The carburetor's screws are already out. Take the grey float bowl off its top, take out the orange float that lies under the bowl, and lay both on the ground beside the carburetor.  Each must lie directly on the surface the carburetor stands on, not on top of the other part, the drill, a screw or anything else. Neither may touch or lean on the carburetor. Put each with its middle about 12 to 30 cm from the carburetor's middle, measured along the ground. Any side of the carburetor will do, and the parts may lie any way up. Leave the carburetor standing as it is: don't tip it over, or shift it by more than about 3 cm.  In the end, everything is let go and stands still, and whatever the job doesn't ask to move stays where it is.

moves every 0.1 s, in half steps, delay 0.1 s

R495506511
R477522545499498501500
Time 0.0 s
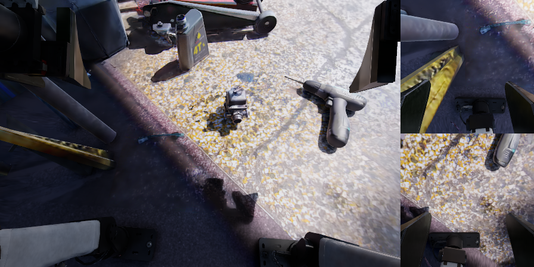C564 R574562301504589546600499493087 L435563310502590544600501493087

R448550588494496503500
R411584627492496503500
R377610648493500502500
R348624645496504499500
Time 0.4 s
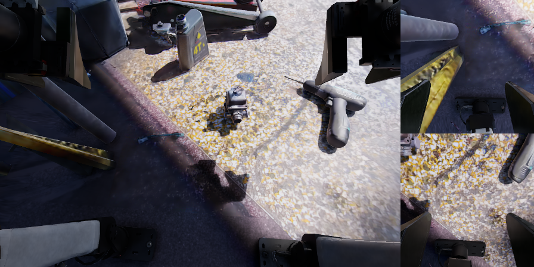C564 R562571314498591542600502501087 L435563310502590544600501493087

R332626630501508499500
R332620603506512497500
R357602574508514497500
R404570550510516498500
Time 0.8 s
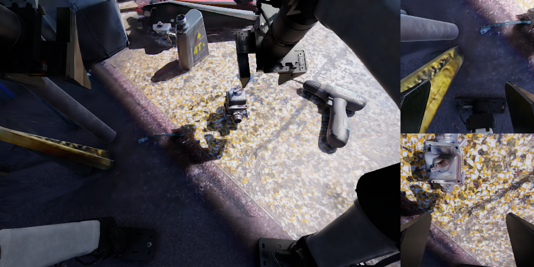C564 R536591330496593536600502507087 L435563310502590544600501493087

R460532534510516498500
R498510523508516497500
R512504517506514497500
R513504509501510496500
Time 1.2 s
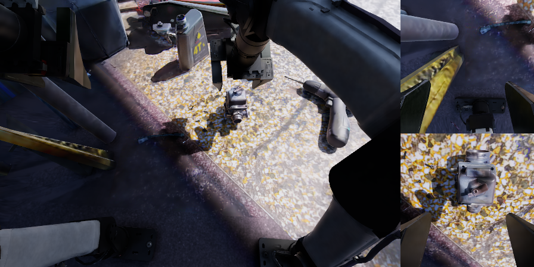C564 R522599335496592540600502505087 L435563310502590544600501493087

R511506505501508496500
R513506504500508494500
R510506504500506494500
R509506503
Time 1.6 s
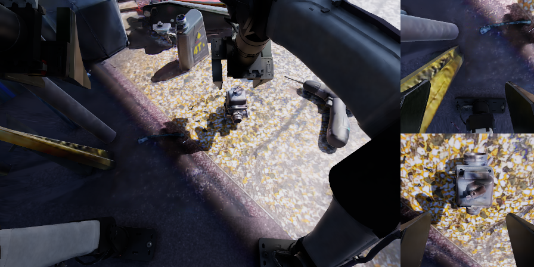C564 R522599335498591541600501502087 L435563310502590544600501493087

R504506501
hold
hold
hold
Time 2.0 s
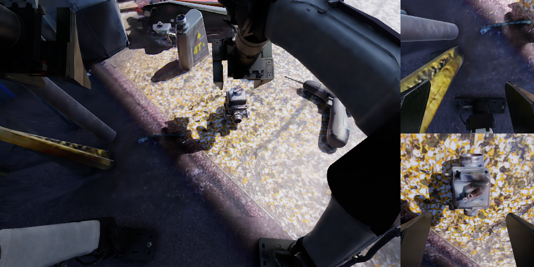C564 R523600336500591540600500501087 L435563310502590544600501493087

hold
R503516503
R506532503
R507548504
R504550504
R500538508
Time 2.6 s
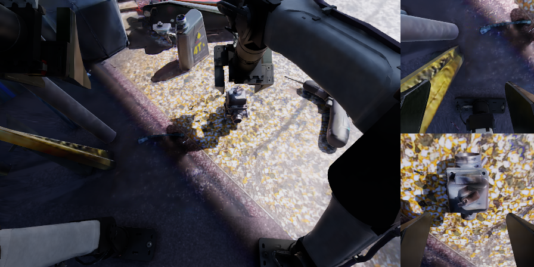C564 R525605335501592539600499499087 L435563310502590544600501493087

R495528511506496503500
R496524510506496503500
R496518507503496503500
R497516506503496503500
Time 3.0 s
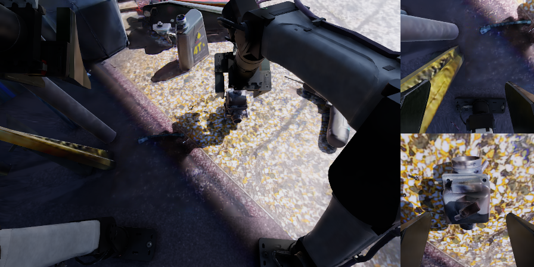C564 R525610336501592539600499499087 L435563310502590544600501493087

R496514504503496503500
R496520502
R494520500
R494514503
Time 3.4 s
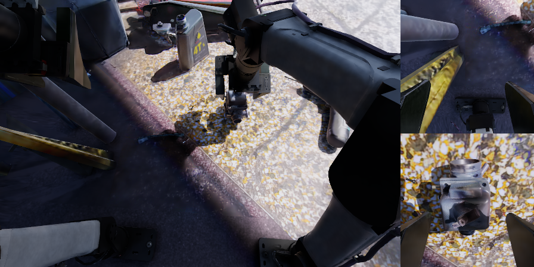C564 R525612336501592540600499499087 L435563310502590544600501493087

R493510502
R494506500
R496506499
R497506497
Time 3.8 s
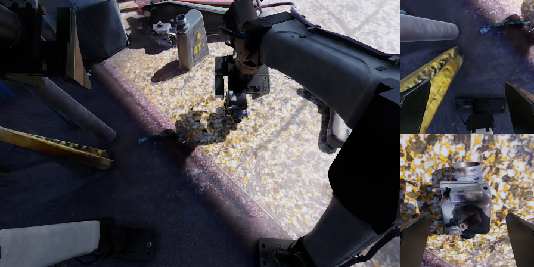C564 R525613337501591541600500499087 L435563310502590544600501493087

R494506497
R497504497
R496502499
R496500499
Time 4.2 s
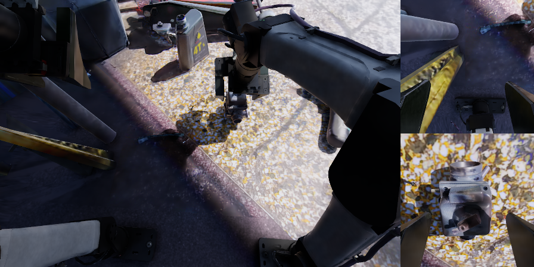C564 R525614336501591540600499499087 L435563310502590544600501493087

R496500499
R496500499
hold
hold
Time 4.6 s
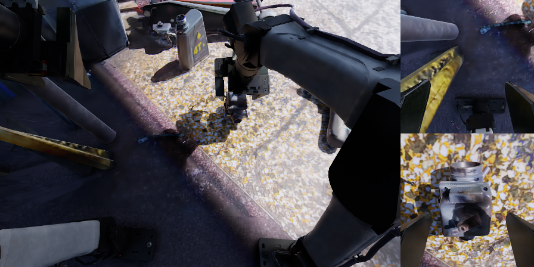C564 R525614336501591541600499500087 L435563310502590544600501493087

hold
R499498499500500500460
R499500499500500500460
R500500500500500500460
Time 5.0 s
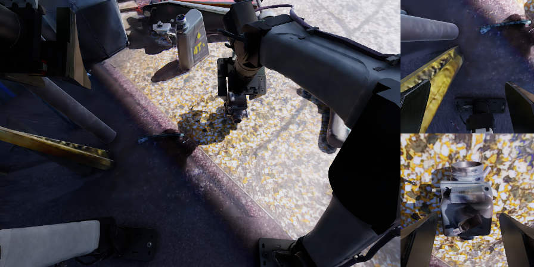C564 R525614336500591540600500500064 L435563310502590544600501493087

R500498500500500500460
R500500500500500500460
R500500500500500500460
R500488497
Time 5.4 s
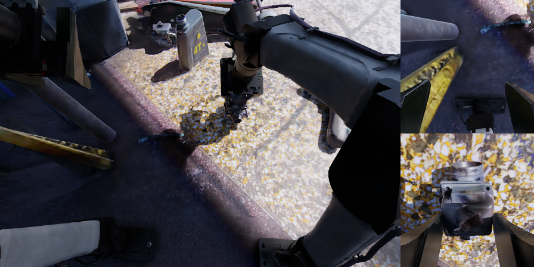C564 R525614336500591540600500500056 L435563310502590544600501493087

R500476494
R500456494
R500436494
R500424497
R499426499
R501448493
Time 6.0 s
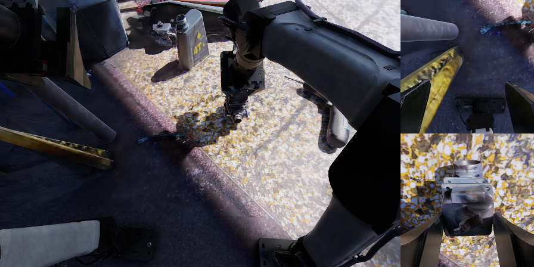C564 R525608337500591541600500500056 L435563310502590544600501493087

R501466490
R501476490
R500476494
R499478499
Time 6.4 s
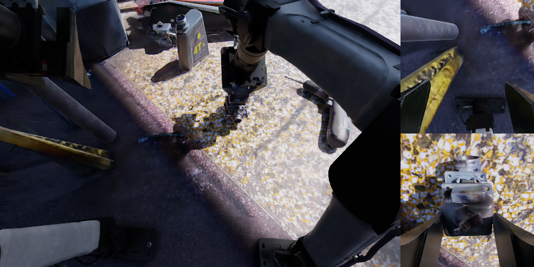C564 R525605336500592539600499500056 L435563310502590544600501493087

R499484501
R500490500
R499490501
R499490501
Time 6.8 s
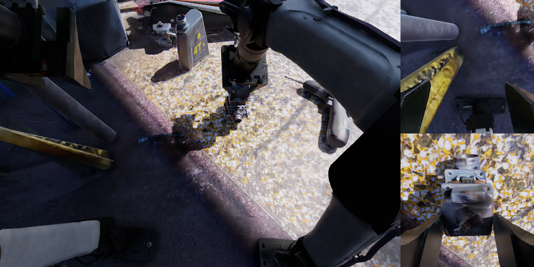C564 R525604336500592539600499500056 L435563310502590544600501493087

R500490503
R500492503
R499492501
R499492501
R500494500
R500494500
R500494500
R500494500
hold
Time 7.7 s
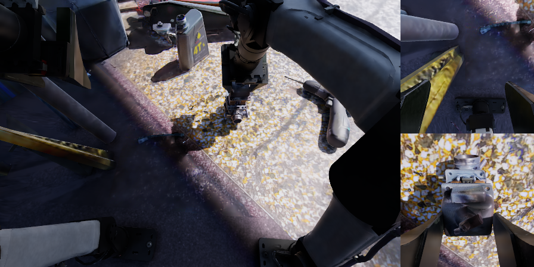C564 R525603336500592540600500500056 L435563310502590544600501493087

hold
hold
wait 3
R512502487
R526502472
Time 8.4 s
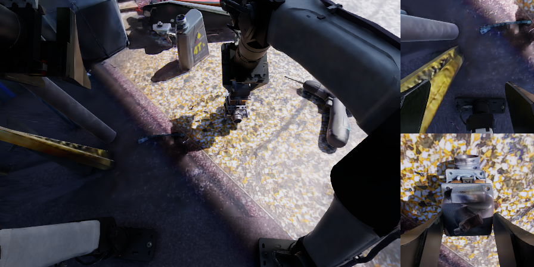C564 R525603336500592540600500500056 L435563310502590544600501493087

R544504450
R557508439
R559510443
R556516446
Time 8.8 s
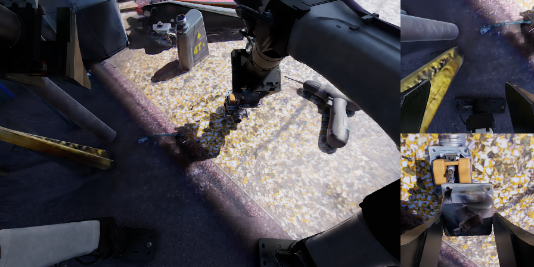C564 R530601328500592540600500500056 L435563310502590544600501493087

R554524449
R555532444
R553544446
R549554450
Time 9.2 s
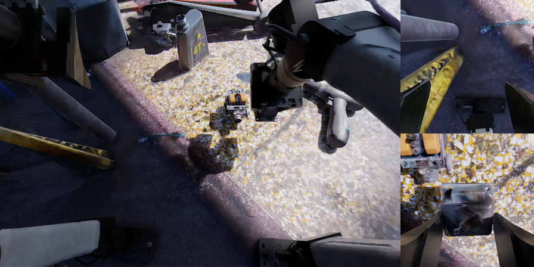C564 R540602318501592540600500499056 L435563310502590544600501493087

R545562455
R536574468
R526584478
R521588487503494500490
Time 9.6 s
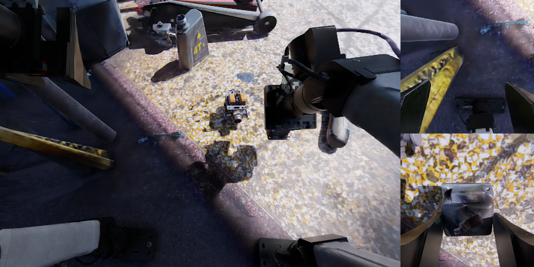C564 R548609308501592539600500498056 L435563310502590544600501493087

R513564495504494501490
R507556507504496501490
R502550513507496501490
R503558508
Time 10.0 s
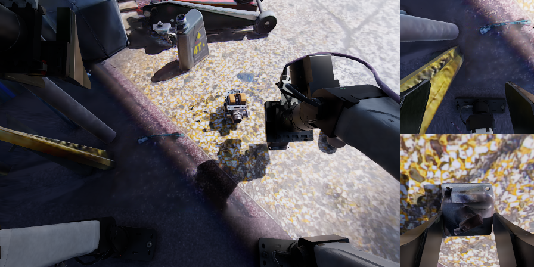C564 R551620305500592539600500500056 L435563310502590544600501493087

R504562501
R504556501
R503550503
R501550499
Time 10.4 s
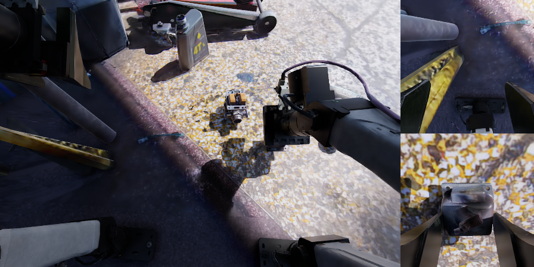C564 R551625306500590543600500500056 L435563310502590544600501493087

R501552496494500500490
R501552493492500500490
R503554491492500500490
R503552491492500500490
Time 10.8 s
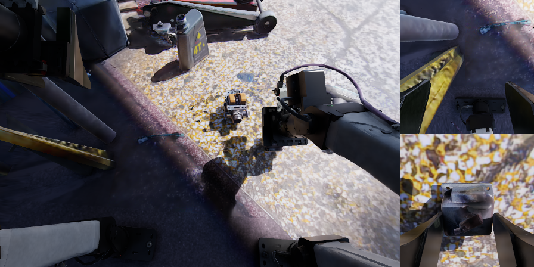C564 R551628307500590544600500501056 L435563310502590544600501493087

R502548489492500500490
R503540491492500500490
R503536491492500500490
R502536489492500500490
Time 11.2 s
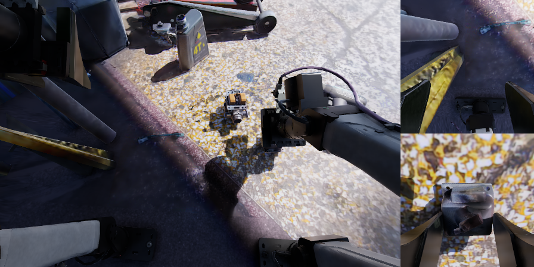C564 R551629307500590544600500501056 L435563310502590544600501493087

R502536489492500500490
R502536489492500500490
R502530489492500500490
R503516491
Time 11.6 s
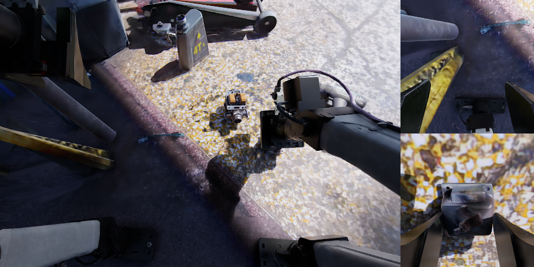C564 R551632306500591542600500500056 L435563310502590544600501493087

R500504497
hold
hold
hold
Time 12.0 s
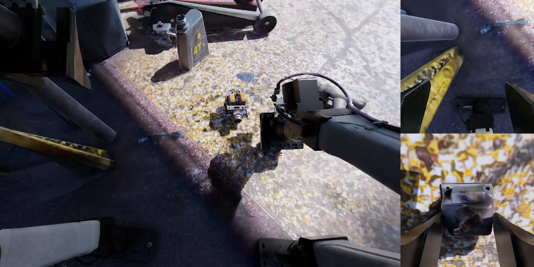C564 R552634306500591541600500500056 L435563310502590544600501493087

R500502497500500500521
R500502497500500500521
R500502497500500500519
R500500500
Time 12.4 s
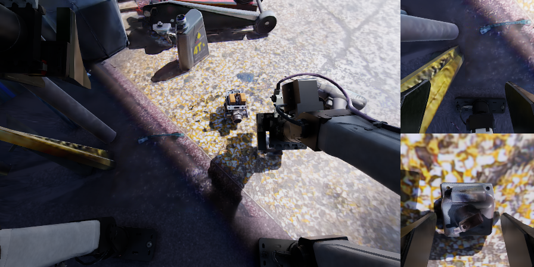C564 R552634305500591541600500500075 L435563310502590544600501493087

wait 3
R500478500
R500456500
R499414501
R499370507
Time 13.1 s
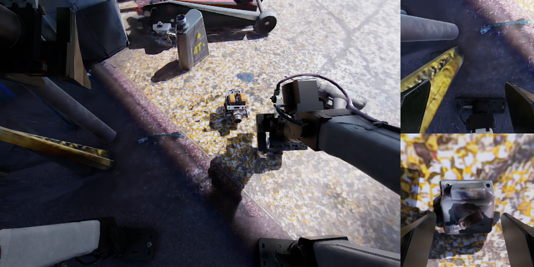C564 R552634305500592540600500500076 L435563310502590544600501493087

R486348520
R476350516
R462394517490500499500
R452434518486502498500
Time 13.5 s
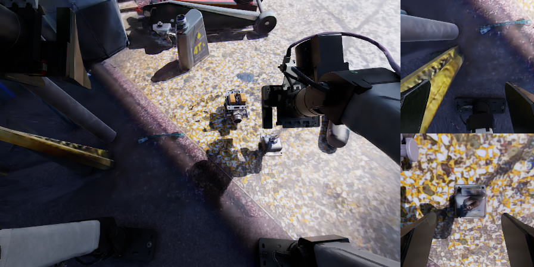C564 R549609313498588547600501502076 L435563310502590544600501493087

R450468524482504499500
R471490511481508496500
R471492522489508495500
R464492535493508493500
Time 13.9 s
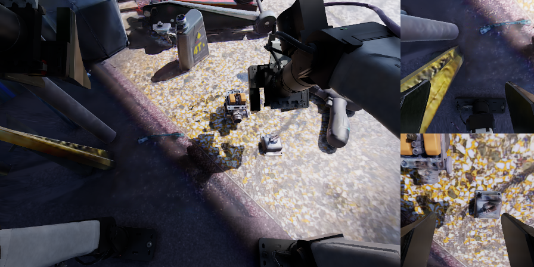C564 R541604319495590543600503505076 L435563310502590544600501493087

R452492554496508493500
R467496541497508494500
R474498533497510494500
R478496532497510494500
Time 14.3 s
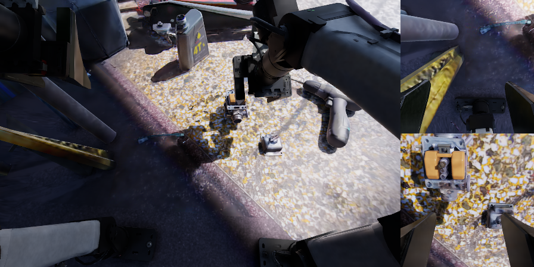C564 R533604326495591541600503505076 L435563310502590544600501493087

R473496538498510493500
R476498532498508493500
R484500520496508493500
R492498514496508493500
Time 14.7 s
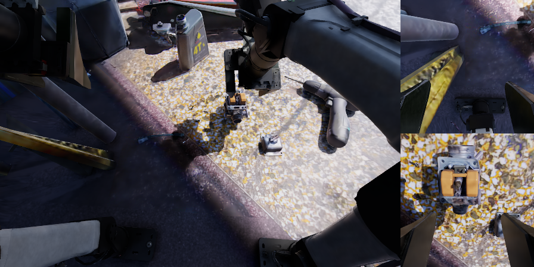C564 R528604332495591542600504505076 L435563310502590544600501493087

R493498513498508493500
R493500510497508492500
R493500510497506492500
R493500513498506493500
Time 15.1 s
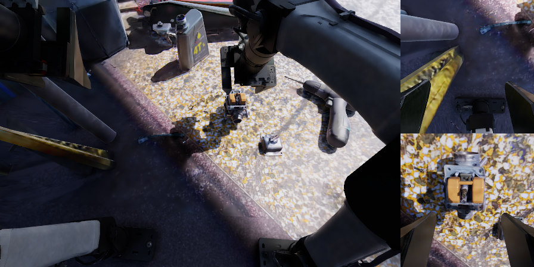C564 R526604335495591541600503504076 L435563310502590544600501493087

R495500511498506493500
R497500509498508493500
R500498506498508493500
R501500501497508492500
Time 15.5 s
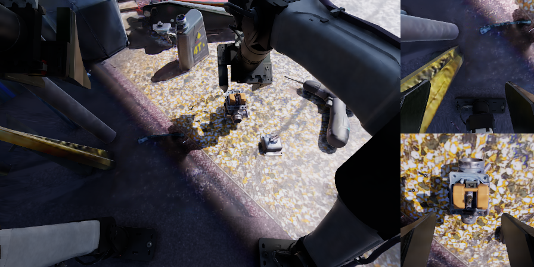C564 R524604337495591542600503504076 L435563310502590544600501493087

R503500500497506492500
R503500500497506492500
R504500498497506494500
R504500498497506494500
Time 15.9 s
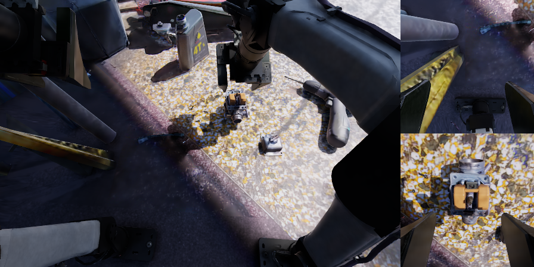C564 R524604337497591541600502503076 L435563310502590544600501493087

R506500497
hold
hold
hold
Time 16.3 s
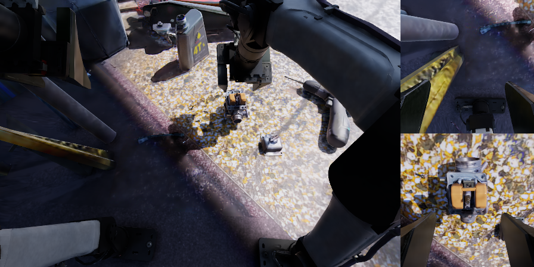C564 R525604337500592540600500501076 L435563310502590544600501493087

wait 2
R499512501501496501500
R499526501501492501500
R499538501501490501500
R499544501501490501500
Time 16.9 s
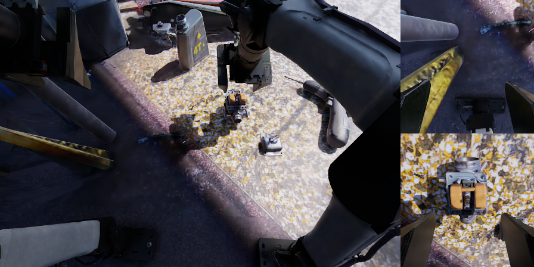C564 R525605336500592540600500501076 L435563310502590544600501493087

R496536504503490503500
R495528509504492504500
R495526509504492504500
R496522504503492503500
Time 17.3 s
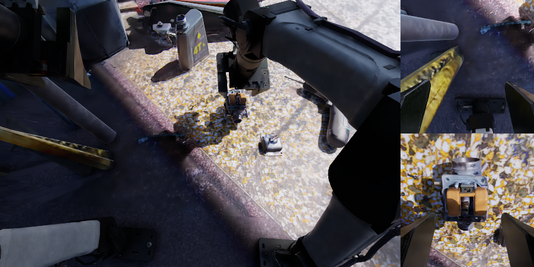C564 R525610336500592539600499502076 L435563310502590544600501493087

R497524503502492504500
R496526502502494504500
R496528502502494504500
R496524502500494503500
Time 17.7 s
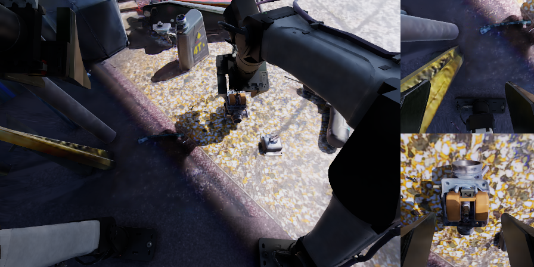C564 R525612336500592540600499503076 L435563310502590544600501493087

R496518502502494504500
R496516502502494504500
R497516500500494503500
R499514499500494503500
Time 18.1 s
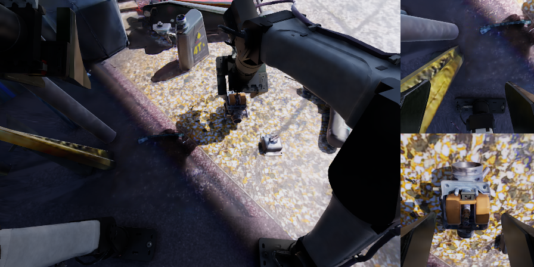C564 R525613337500591540600499503076 L435563310502590544600501493087

R499514499500494503500
R496512499499494504500
R494504500
R494498503
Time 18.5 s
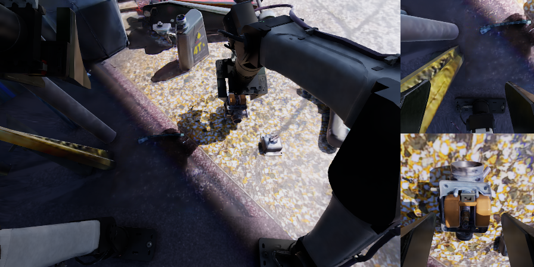C564 R525615336499592540600499505076 L435563310502590544600501493087

R497500500
hold
hold
hold
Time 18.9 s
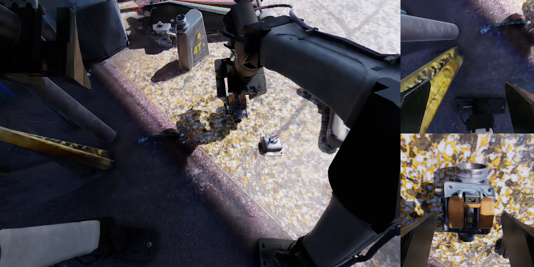C564 R524615337497591540600500507076 L435563310502590544600501493087

hold
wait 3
R503498500500502500460
R501498499500502500460
R501498499500502500460
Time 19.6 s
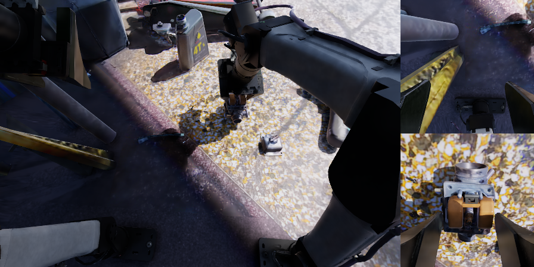C564 R524615337497592540600500507053 L435563310502590544600501493087

R501498499500500500460
R501498499501500499460
R500498500501500499460
R500486497
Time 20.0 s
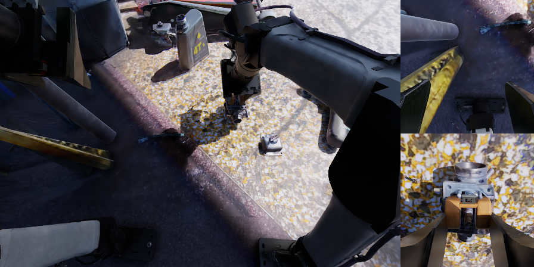C564 R524615336497592540600500506046 L435563310502590544600501493087

R500474494
R500450494
R498426493
R497414497
R497416497
R500440492
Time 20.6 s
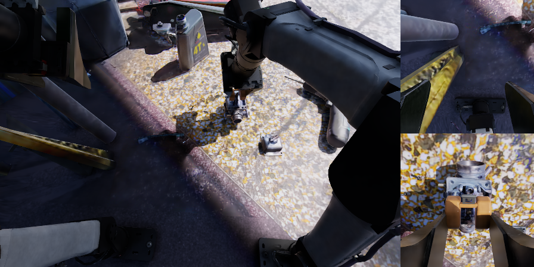C564 R524610337497592540600500506046 L435563310502590544600501493087

R501460487
R501470490
R500472494
R497470497
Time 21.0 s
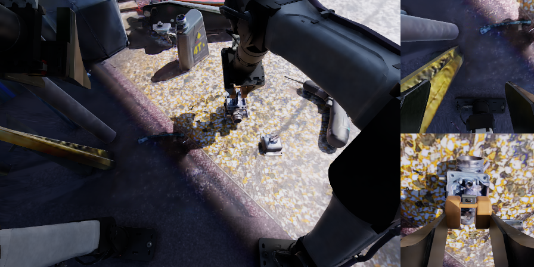C564 R525606336498592539600500506046 L435563310502590544600501493087

R497470500
R497470500
R499476501
R500482500
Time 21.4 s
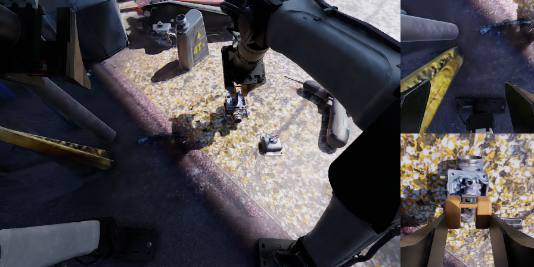C564 R525604336497592539600500506046 L435563310502590544600501493087

R500488500
R500492500
hold
hold
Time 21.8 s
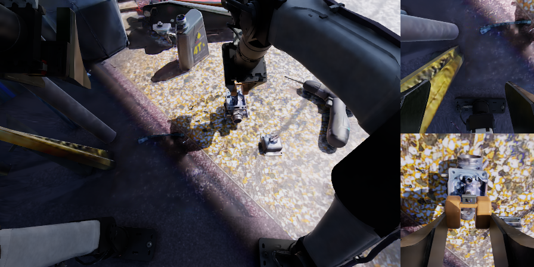C564 R525602336497592540600500506046 L435563310502590544600501493087

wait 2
R501502482
R502502463
R502504433
R502510419
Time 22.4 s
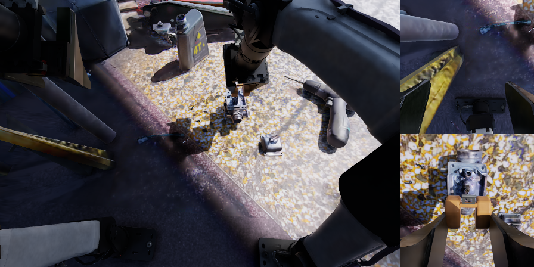C564 R525601334497591540600500506046 L435563310502590544600501493087

R500514424
R502520428
R502526431
R503534426
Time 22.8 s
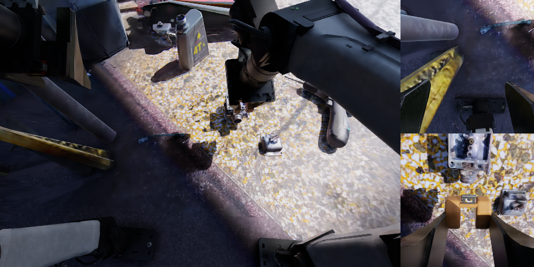C564 R525600318496592540600501508046 L435563310502590544600501493087

R503544429
R502556433
R504564438
R501578452
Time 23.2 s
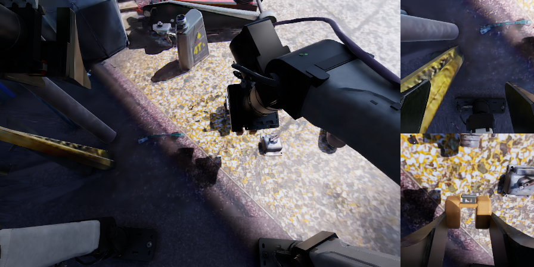C564 R526604303496592539600501508046 L435563310502590544600501493087

R500586467503506500490
R499590477504506498490
R498566493504504498490
R497558503506504500490
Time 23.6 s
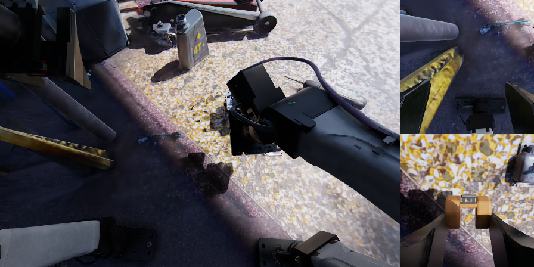C564 R527615296497593538600500507046 L435563310502590544600501493087

R498554511507504501490
R500564506506504500490
R501562501
R500556503
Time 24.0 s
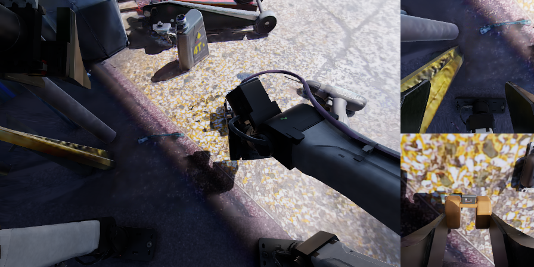C564 R526622295496592540600501507046 L435563310502590544600501493087

R500550503
R503550503
R504550498497502494490
R506552497496502493490
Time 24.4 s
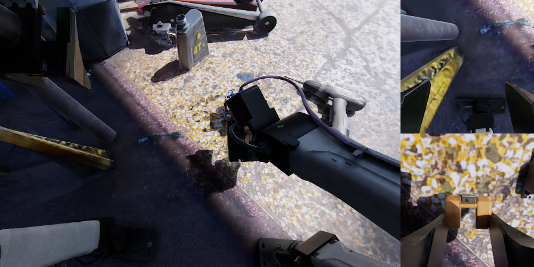C564 R526625296495590542600503506046 L435563310502590544600501493087

R507554496496502493490
R508554494496500493490
R508548491494500495490
R507542493494500495490
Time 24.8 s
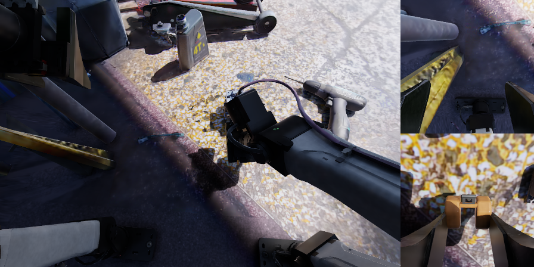C564 R525627296495590542600503506046 L435563310502590544600501493087

R507536493494500495490
R508536491494500495490
R508536491494500495490
R510536490494500495490
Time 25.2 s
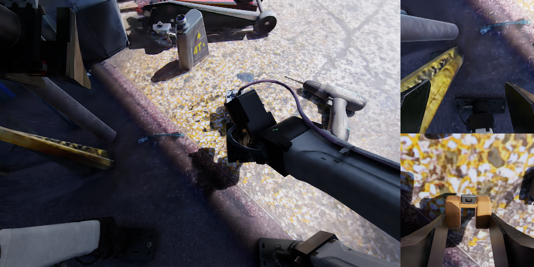C564 R525628296495590543600503506046 L435563310502590544600501493087

R508532491494500495490
R507518496
R503506503
hold
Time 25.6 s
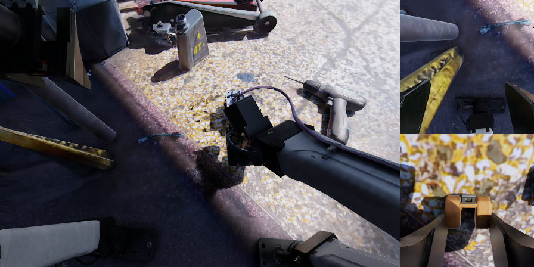C564 R526632295496592540600501506046 L435563310502590544600501493087

hold
R503502497
R503502497
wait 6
R500500497499500499530
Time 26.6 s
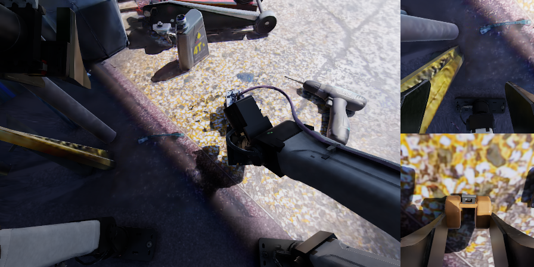C564 R526632295497591541600501506046 L435563310502590544600501493087

R500500497499500499530
R503500497499500499528
hold
hold
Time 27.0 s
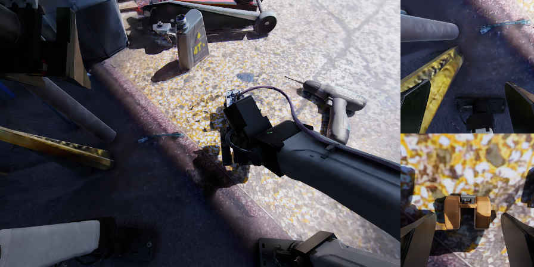C564 R526633295497591541600501506075 L435563310502590544600501493087

hold
hold
R500482500
R500464500
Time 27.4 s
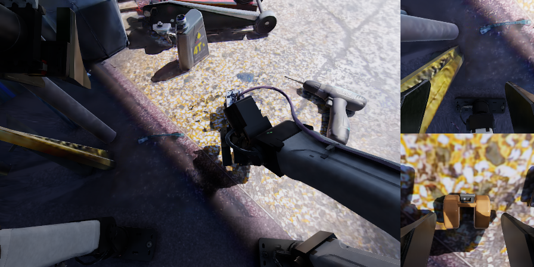C564 R527633295498592540600500506075 L435563310502590544600501493087

R497426503501500501506
R492388512506500503506
R491368516509500505509
R496370507507500504506
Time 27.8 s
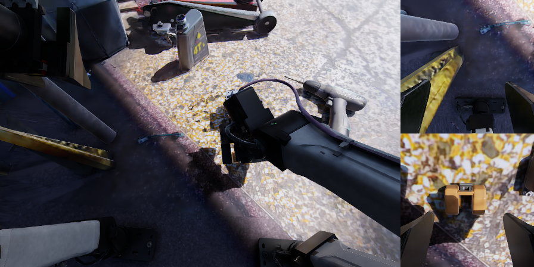C564 R526624295498592539600499506082 L435563310502590544600501493087

R504402493
R507428487
R505454489
R503468494
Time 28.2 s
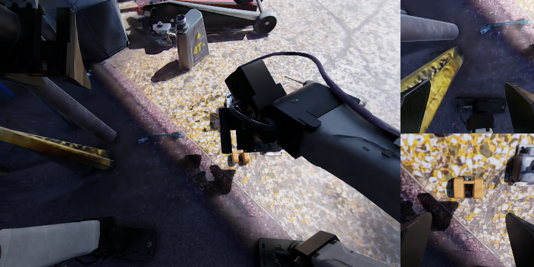C564 R526611296498592539600500506086 L435563310502590544600501493087

R500472500
R496472504506500503500
R495472509507500504500
R493470510509500505500
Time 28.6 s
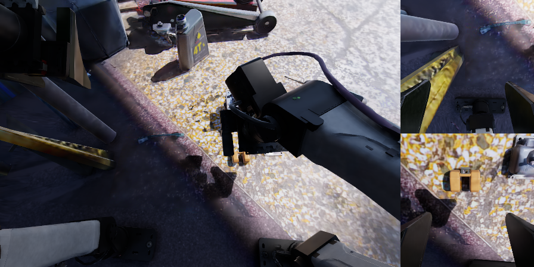C564 R527611294499593537600498506086 L435563310502590544600501493087

R493476510509500505500
R496484504507500504500
R497492503
hold
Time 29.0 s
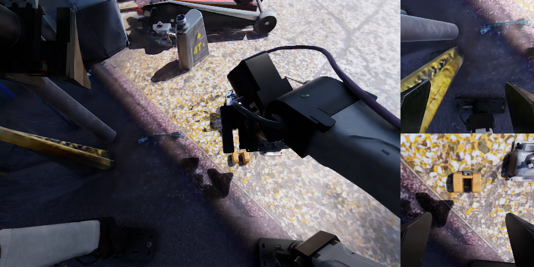C564 R526608295498592540600500506086 L435563310502590544600501493087

hold
hold
hold
hold
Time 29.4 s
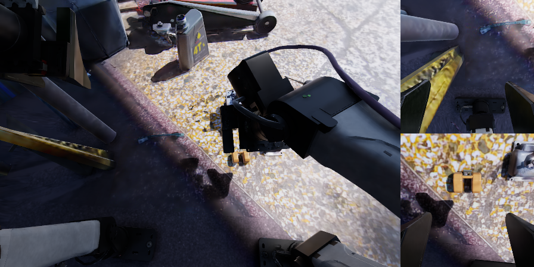C564 R526608295497591540600500506086 L435563310502590544600501493087

hold
hold
hold
hold
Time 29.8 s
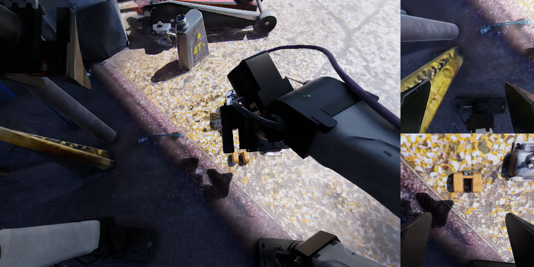C564 R526608295497591540600500506086 L435563310502590544600501493087

hold
hold
hold
hold
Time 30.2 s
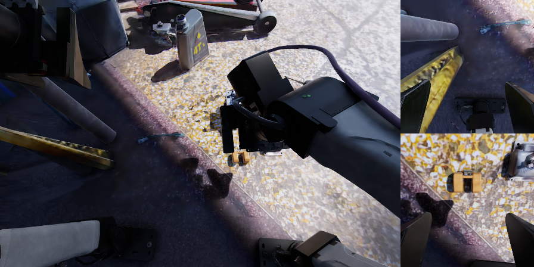C564 R526608295497591540600500506086 L435563310502590544600501493087

done
